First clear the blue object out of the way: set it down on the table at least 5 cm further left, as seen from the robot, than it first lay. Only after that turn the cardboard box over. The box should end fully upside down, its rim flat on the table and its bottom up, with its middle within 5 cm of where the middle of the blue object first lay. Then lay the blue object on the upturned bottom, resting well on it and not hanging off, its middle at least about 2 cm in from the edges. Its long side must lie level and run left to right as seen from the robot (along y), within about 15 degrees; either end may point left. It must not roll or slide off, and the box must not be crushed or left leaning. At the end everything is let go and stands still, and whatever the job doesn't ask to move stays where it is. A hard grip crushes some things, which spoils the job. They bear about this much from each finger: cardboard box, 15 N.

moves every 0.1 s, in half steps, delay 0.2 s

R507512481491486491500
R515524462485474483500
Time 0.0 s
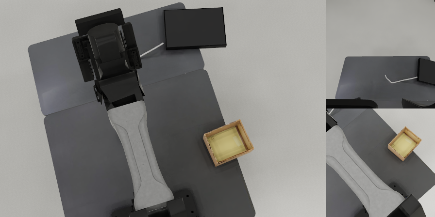C574 R467780363477568570596502529074

R530542431472454469500
R541558408463438458500
R546570395456428452500
R546574390453424451500
R544582396453424451500
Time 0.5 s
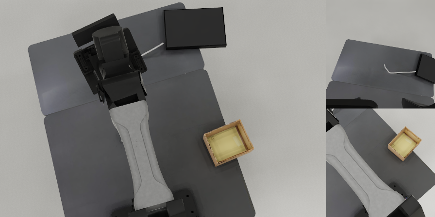C574 R470785356476578558588492547074

R546592399450426450500
R540606402448428449500
R537610408446430450500
R531600419452436454500
R530590431457444460500
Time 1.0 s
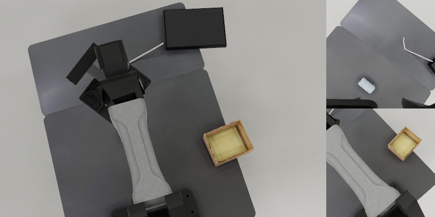C574 R477798340481594527556488582074

R527568448468458469500
R522552461474468477500
R517532475483480483500
R513520481488488488500
R512514483491494491500
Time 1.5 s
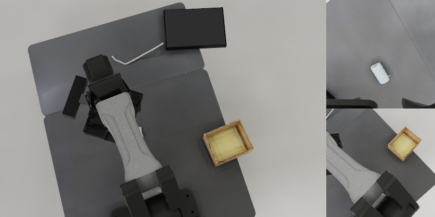C574 R479812330495600503528498596074

R512514483490496493500
R512514483490496493500
R512514483490496493500
R508512485491498495500
R507506490494500496500
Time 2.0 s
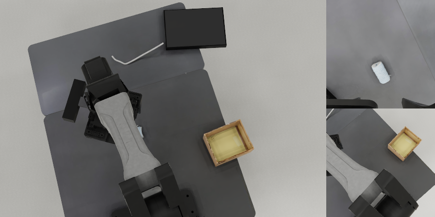C574 R480813329498600502525499597074

R504502494
hold
hold
hold
hold
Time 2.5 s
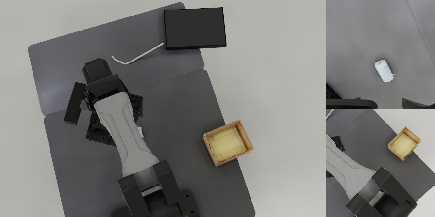C574 R481814327500600499525501597074

hold
R492512511503480501500
R485526520503460501500
R479548530505438502500
R476564538509424505500
R480576533509434505488
R482580528509448505488
R485568525509468505500
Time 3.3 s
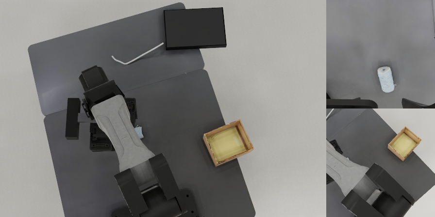C574 R480822327501600496497504600070

R488554521507480506505
R486526526509490505500
R486510526510494507500
R487502524509498505500
R491500518509498505500
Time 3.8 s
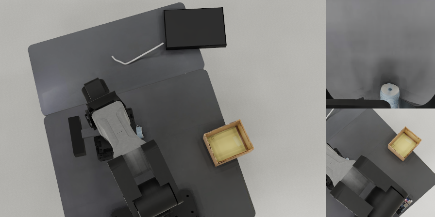C574 R480834327502600494480506598062

R491500513506498504500
R492500512505498502500
R494498507504500503460
R497498504501502502460
R492482497500510500464
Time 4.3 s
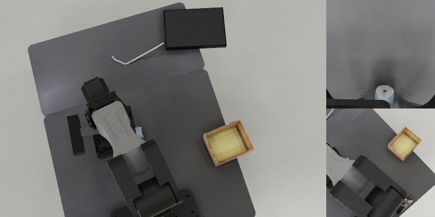C574 R479834328501600497479503598055

R484468494500518500486
R444456502501532502495
R405450513504544503495
R378468517504548503495
R374490514501550502505
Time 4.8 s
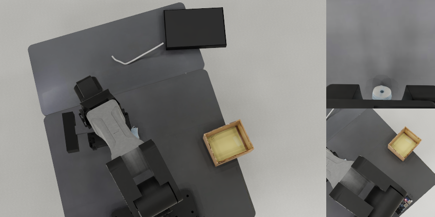C574 R474831329500600498484502599018

R400514503497544499500
R421526501497536499500
R453528498498526501500
R473526499500518500500
R486514502501514502500
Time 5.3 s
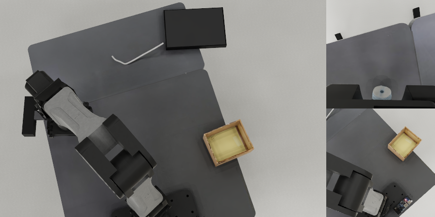C574 R452832332500600499502501600018

R488506503501510502500
R492502502501506502500
R494500501
R494500501
R494500501
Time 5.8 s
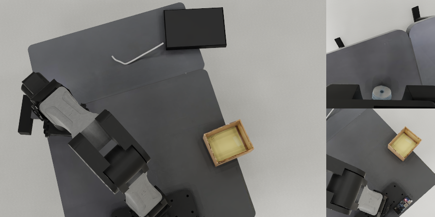C574 R451834332500600499507501600018

R496500500
R496500502
R495498503
R495498504
R497498504
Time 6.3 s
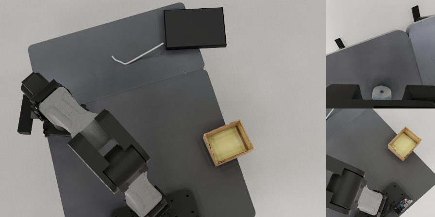C574 R450834332500600499509501600018

hold
hold
hold
R502500499499500498518
R503498496499500498518
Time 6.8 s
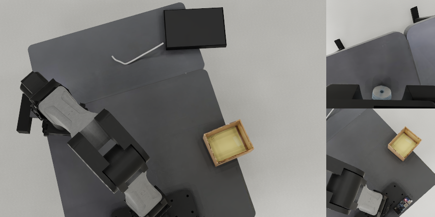C574 R450834332500600499509501600018

R507484492496500495512
R512472488495500494500
R518440487493500494513
R525416486493500494513
R555394494497512499519
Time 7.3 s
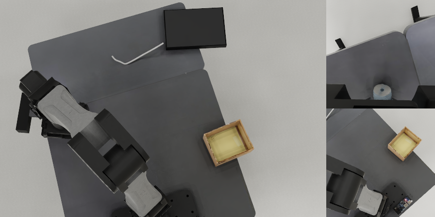C574 R450832332501600498509502600039

R584380505503524501511
R634398508503540501520
R662422506499548498511
R678452499496550497507
R681470491494548496500
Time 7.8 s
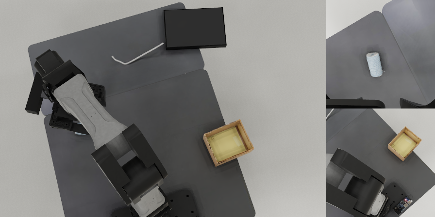C574 R462814336499600500526500597071

R679484483493546499500
R677490482495546498500
R675496478496546500500
R671498478497546499500
R667500475498546501500
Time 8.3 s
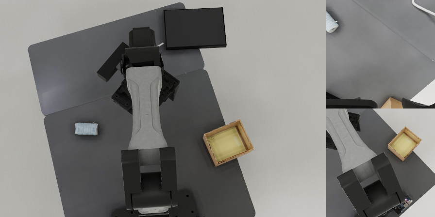C574 R500809339499600500565500576074

R666504478498546501500
R652508471500540500500
R639510466500534500500
R599508467500518500500
R572506471500508500500
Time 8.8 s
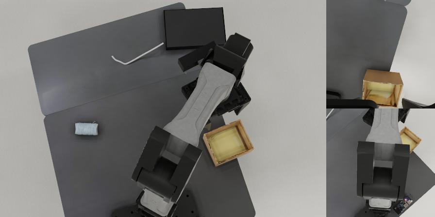C574 R535810333499600499589502545074

R536502483
R515500495500494500500
R504500500500494500500
hold
hold
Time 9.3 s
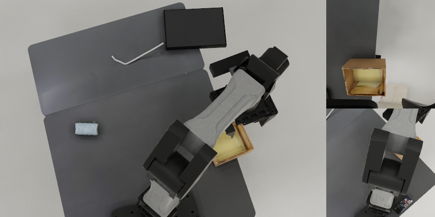C574 R546811329498600499593502537074

hold
R513516499502496499486
R524530495504498498486
R525556493503498496481
R519580489500500500492
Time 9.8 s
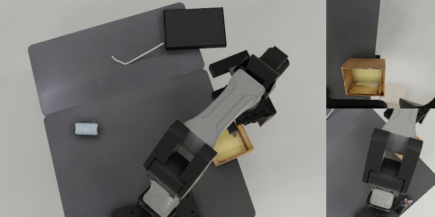C574 R547811329499600500592501539059

R507584490498500501474
R505574496500500500491
R504552498502500499489
R504538498502502499509
R503524496
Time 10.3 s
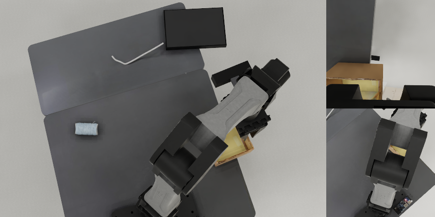C574 R549824328498600499592503540025

R501518493
R498512490
R495510489
R494510487496502502483
R494510487496502502483
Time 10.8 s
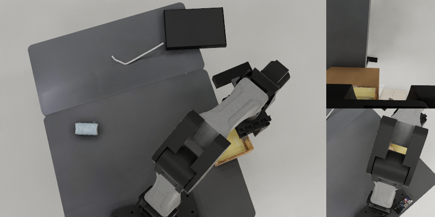C574 R550827329499600501592500540027

R497506488496502502488
R500502491497502499500
R506474499503504483500
R511448504510506469500
R493416519519504447500
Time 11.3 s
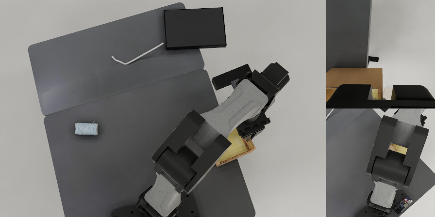C574 R550828327499600500592501539004

R478390539531500428500
R448392559538494421500
R434406566541494422500
R415426564544494424500
R404436560548494427500
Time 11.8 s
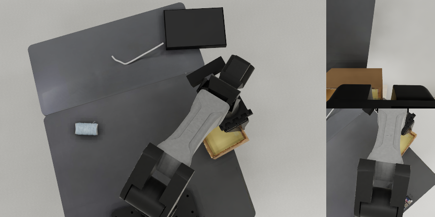C574 R542815333530594514584467543004

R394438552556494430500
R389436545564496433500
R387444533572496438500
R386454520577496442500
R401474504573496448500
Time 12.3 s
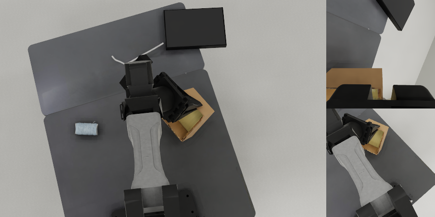C574 R516808344558568545550426545004

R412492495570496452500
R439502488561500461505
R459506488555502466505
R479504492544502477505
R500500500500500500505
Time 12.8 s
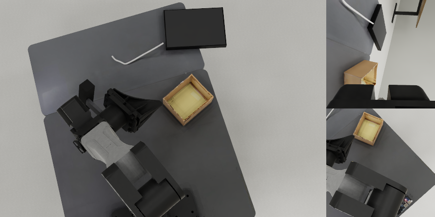C574 R496810345566528569515404525000

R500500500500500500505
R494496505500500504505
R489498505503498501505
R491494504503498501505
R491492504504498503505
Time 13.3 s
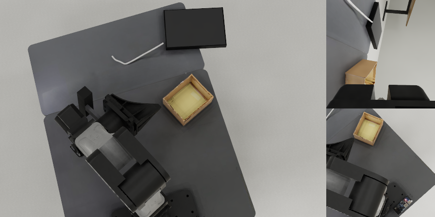C574 R496813344569520570507402521000

R491492504504498503505
R495488504487498515500
R500482504471500527500
R514480507448500550516
R530486508429498566516
R541498503416496575534
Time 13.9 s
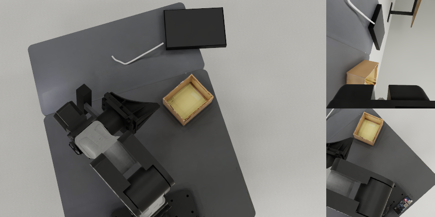C574 R495811345567529568515405526004

R539512498409488580524
R532522494410486582540
R528524489414486584529
R527524496420488584521
R527524501424490584500
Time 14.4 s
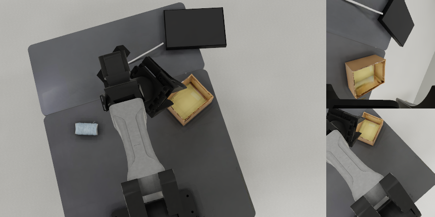C574 R508805349546579541558438553063

R530522512439492573500
R532520522452494562500
R522522514469494543500
R514524507480494529500
R498516492488492517500
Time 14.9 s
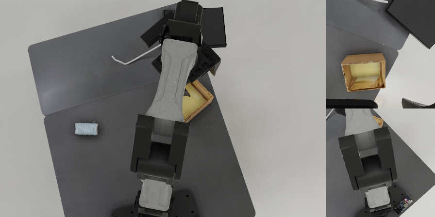C574 R521808357509599506577489563074

R494506492492494511500
R492500497497494508500
R494498501498496505500
R496500502
hold
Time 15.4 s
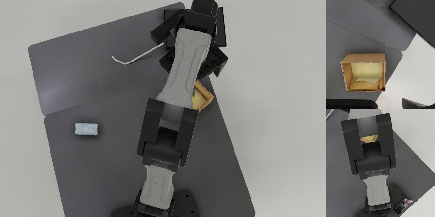C574 R522810356501600500576500564074

hold
hold
hold
hold
hold
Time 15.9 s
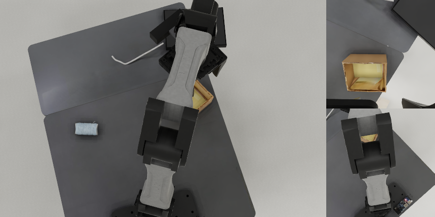C574 R521810356499600499575501566074

hold
R507516510502500499486
R513534518504500498486
R515560522504500498481
R514582520504500498491
R509584509502498499474
R506578504500498500492
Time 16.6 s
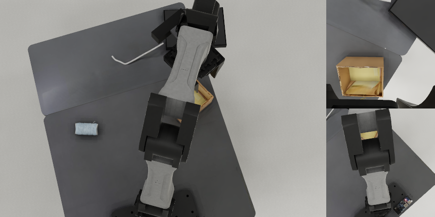C574 R522815358499600500575501566045

R506556504502500499490
R504540505504500498509
R504526503
R502518499
R501512497
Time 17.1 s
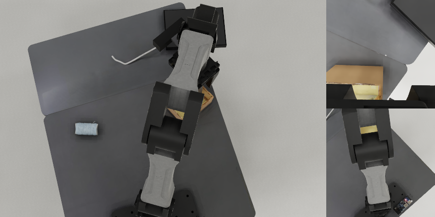C574 R523826358498600498575503566027

R500512496
R500510496500500500482
R499510494500500500483
R500506496500502500488
R501504497
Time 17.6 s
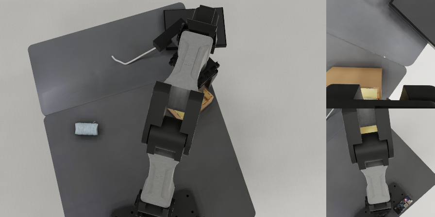C574 R523827359499600499575502567011

hold
hold
hold
hold
R504474503508502489500
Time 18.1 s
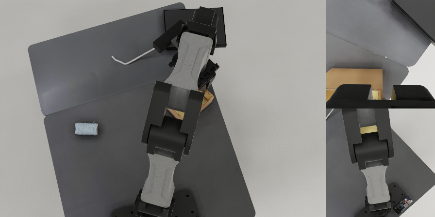C574 R523828358499600499575502567004

R506450504517502479500
R497420504534504460500
R492390506550506441500
R472386506561506432500
R467394504565508430500
R460416494565512432500
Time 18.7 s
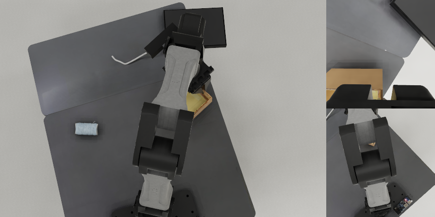C574 R521820356515598513573480566004

R457428484564514433500
R450434479567514436500
R448432478573512439500
R448442473577512442500
R449450471580512445500
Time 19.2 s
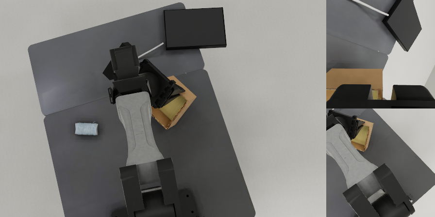C574 R507810352549575545551434554004

R455470470576510449500
R461484472571508454500
R474500477558506460500
R481504482552504465500
R489500490541504474500
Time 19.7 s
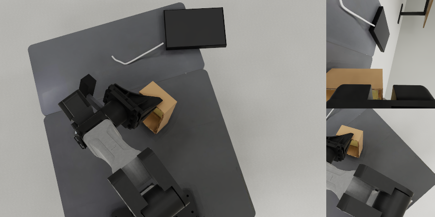C574 R495810346564535568521406528004

R489506494530502484500
R492506497517500494500
R493504499512500501500
R494504501504498505500
R494502501
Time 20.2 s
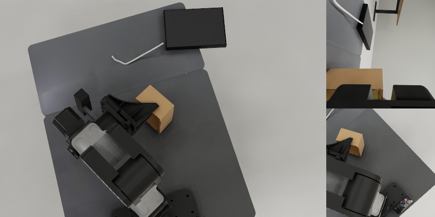C574 R494811344569510571504401509004

R495502503
R495502503
R495502503
R496500502
R496500502
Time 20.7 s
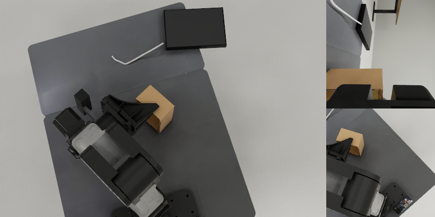C574 R494811344569509572505400507004

hold
hold
hold
hold
hold
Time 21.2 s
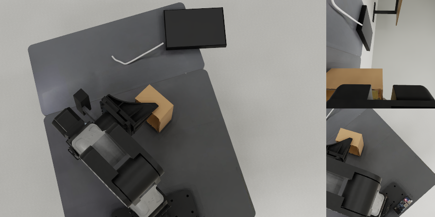C574 R494811344569509572505400508004

hold
hold
R503502496497500499521
R504504494496500500521
R501510488478502510540
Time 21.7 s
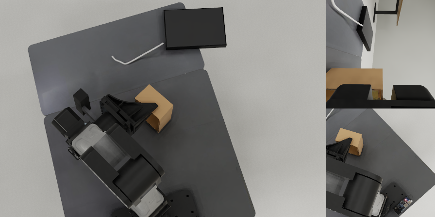C574 R494811344569510572506401508007

R501512482462502518533
R489508476444502537538
R483504468431502552517
R479500464422500560507
R478498457417498563500
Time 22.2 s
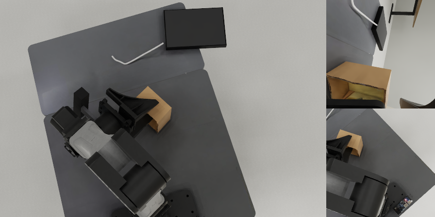C574 R492813343565533569520406526071

R483494459411494564500
R484490461409490565500
R491488471411490566500
R497488479417490567500
R507494490425492561500
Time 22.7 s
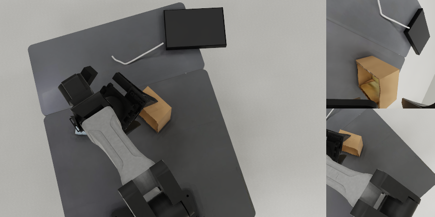C574 R488810340538582542557443559074

R511500499431494556500
R512506501446494541500
R512506503460494528500
R509502496475494514500
R505498491485494505500
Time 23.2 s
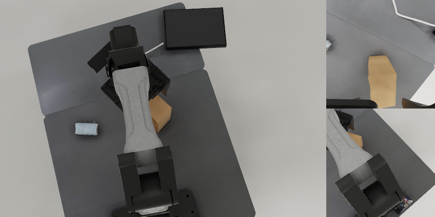C574 R491808343504600508572492569074

R505496491489496501500
R509496496493498499500
R511496499494500496500
R512496501496502495500
R512498501496502495500
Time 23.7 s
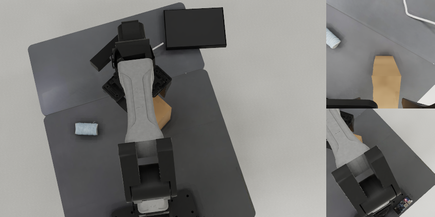C574 R490808342497600501569501572074

R511500499
R508500498
R504500500
R503500501
hold
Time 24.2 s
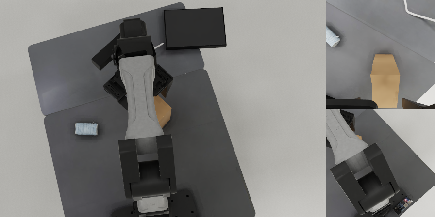C574 R491808342498600498570503571074

hold
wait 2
R504520505502496499500
R509538509503492501500
R508552507502492499500
R505558502
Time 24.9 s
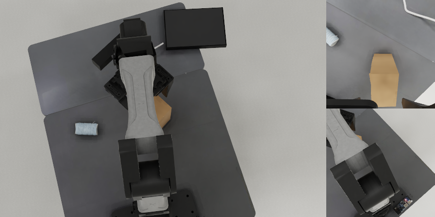C574 R492809342499600499569502572074

R501542502
R500524504
R499512507503498501482
R499508503503498501482
R503508501502500499484
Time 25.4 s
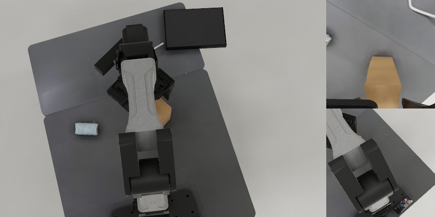C574 R492815342499600498568502574069

R504506503503502496500
R503500501512504488495
R502492499523506478500
R490488489536504468500
R480482485546500461500
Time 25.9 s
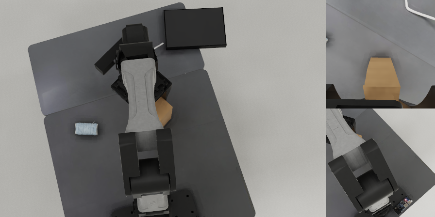C574 R493815343502600501568498573050

R474484481554498459500
R475484483558498460500
R478488486565498463500
R479492488567498464500
R482498486570498470500
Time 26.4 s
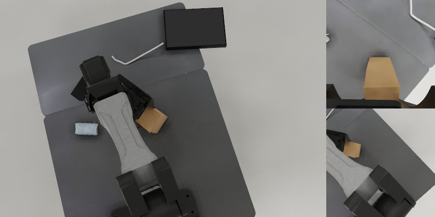C574 R487815337524593527555464575050

R482502486571500472500
R485510483569500477500
R484518479569500481500
R485526478560498481500
R485532478551496481500
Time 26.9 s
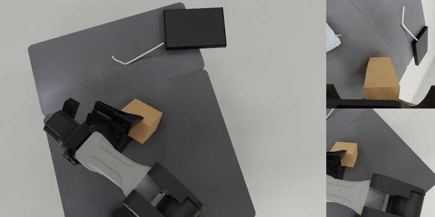C574 R482817332538570561533428561050

R490532483535502495500
R494534483521506508500
R499534478509510515524
R498538472501510513524
R496534462497508508515
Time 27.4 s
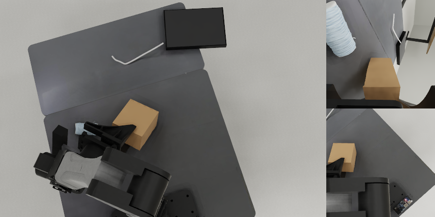C574 R479821329542546578518411542055

R492526460497506508500
R487512458499506507500
R482504457499506507500
R482500462499506507500
R486498465498504505500
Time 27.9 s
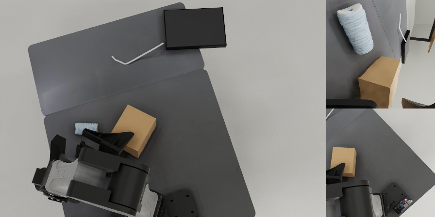C574 R476825323541546579520411541074

R497498475497506504500
R503500483496506502500
R508502488496506502500
R507502490496506502500
R505502491
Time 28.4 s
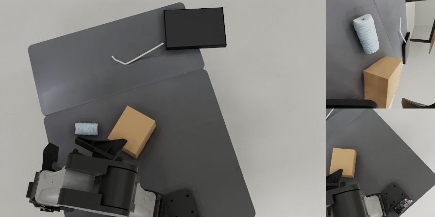C574 R473825320540546579521411541074

R503502492
R501502493
R500502496
hold
hold
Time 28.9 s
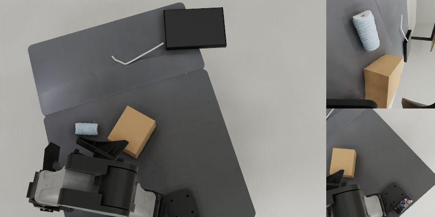C574 R473825319541547578523412542074

hold
hold
R495484498484492499500
R489470496469486499500
R469456504440474508500
R452450511416464515500
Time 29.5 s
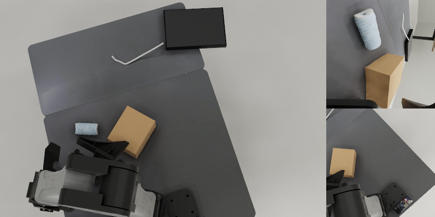C574 R473825318541550576523413545074

R438458524405456518500
R429472528399446520500
R428488536402444521500
R426496539406446526500
R429504542418452527500
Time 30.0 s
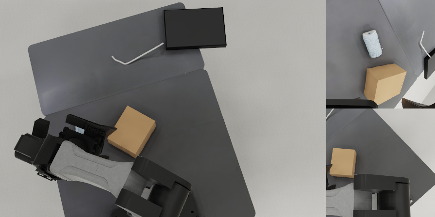C574 R465815322523585547527448581074

R434510539428456525500
R456516523445466519500
R471516513458472515500
R488510497475480507500
R496504495485486505500
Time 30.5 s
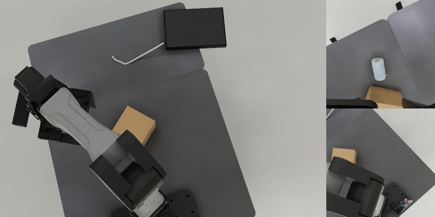C574 R453815332503600507516492598074

R498500496495490503500
R498498501498494501500
R500498504
R500498504
R500500504
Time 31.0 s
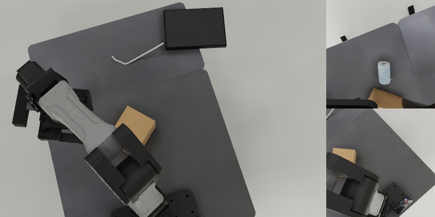C574 R452816331501600499510501599074

R500500504
R500500504
hold
hold
hold
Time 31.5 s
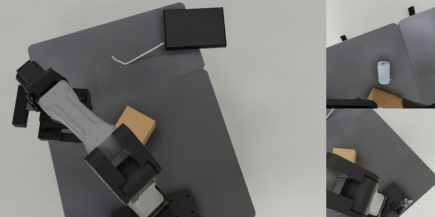C574 R452816332501600499509501600074

hold
R488524508501494502500
R474548516504490505500
R474582516504486503488
R482606508502486504488
R493596499500490500500
R494574496501492502505
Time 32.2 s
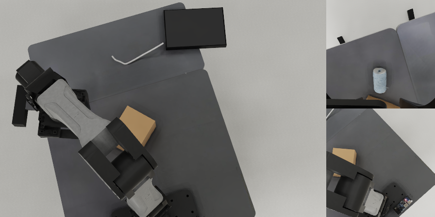C574 R451823334500600499506501600061

R487540501504496505500
R488520503504496505500
R493512499
R497510495
R498510492
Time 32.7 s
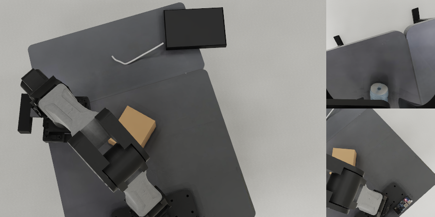C574 R450833334501600499503501600062

R500510491
R504508489497498499460
R508504489496498497460
R515476489496492495464
R520450486493486494486
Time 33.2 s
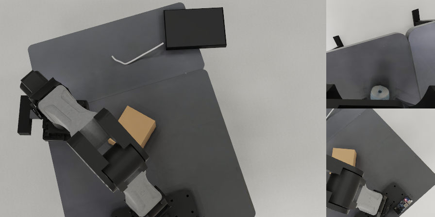C574 R450834333501600499502501600038

R541410490496472497495
R557370500502460504495
R590374504507456510495
R622400505509460509505
R628462491504470503500
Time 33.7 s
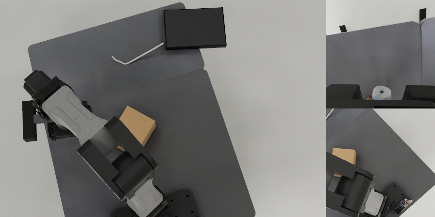C574 R456824332502600497488503599018

R621512475496478495500
R580536472493482494500
R546538481494488496500
R514518498503490501500
R501502511508494503500
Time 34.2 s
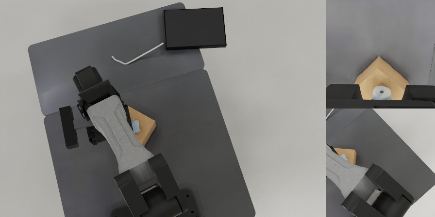C574 R478820329501600496477504597018

R498496510508498503500
R498496510508498503500
R498496510508500503500
R498496510508500503500
R498494510506500504500
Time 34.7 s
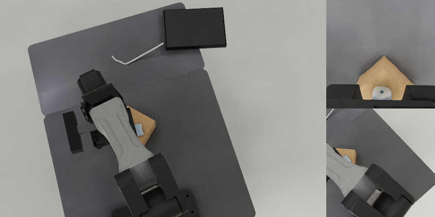C574 R479822328502600495474505596018

R499496507
R501496502
hold
R503498496
R503498496
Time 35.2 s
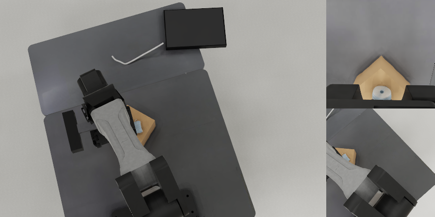C574 R479822330500600499473501596018

R503498496
R502498495
R502498495
R502498495
R503498496
R501500497
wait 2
R498500501500500500518
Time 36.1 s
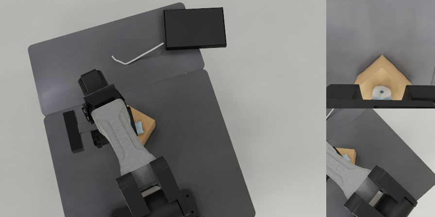C574 R479822329500600498474502596018

R498500501500500500518
R498500501500500500513
hold
hold
hold
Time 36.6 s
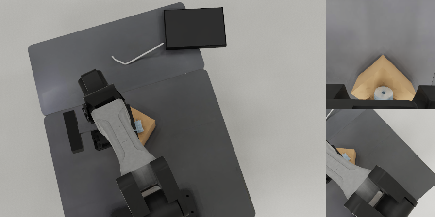C574 R479822329500600498474502596036

hold
R501474497500500500518
R504448494497500499518
R502416495499500498529
R501396497500500500517
R504412494499500498511
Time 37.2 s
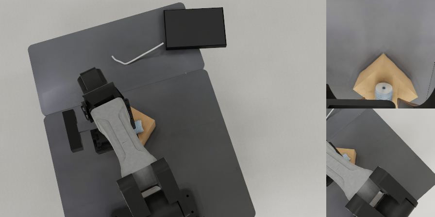C574 R479818329501600497474503596060

R507434490496500497500
R509468482494500496500
R509486482494500496500
R508496488
R504496494
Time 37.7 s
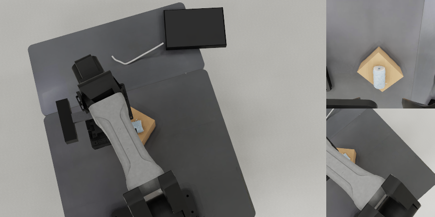C574 R479803330499600500474500596074

R503496496
hold
hold
hold
hold
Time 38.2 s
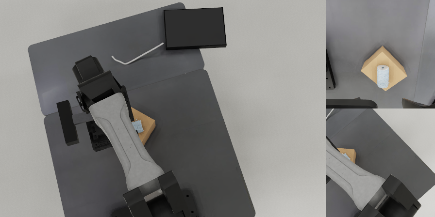C574 R479803329500600498474502596074

hold
hold
hold
hold
hold
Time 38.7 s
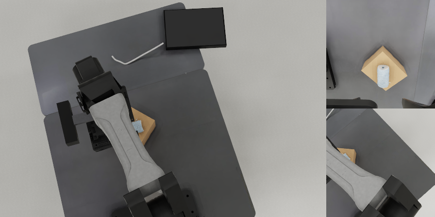C574 R479803329500600498474502596074

hold
hold
hold
hold
hold
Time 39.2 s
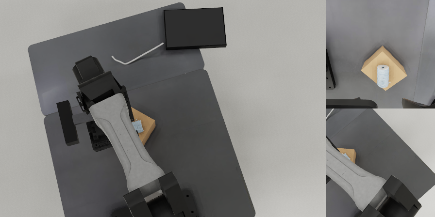C574 R479803329500600498474502596074

hold
hold
hold
hold
hold
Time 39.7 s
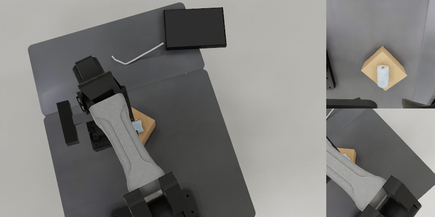C574 R479803329500600498474502596074

done
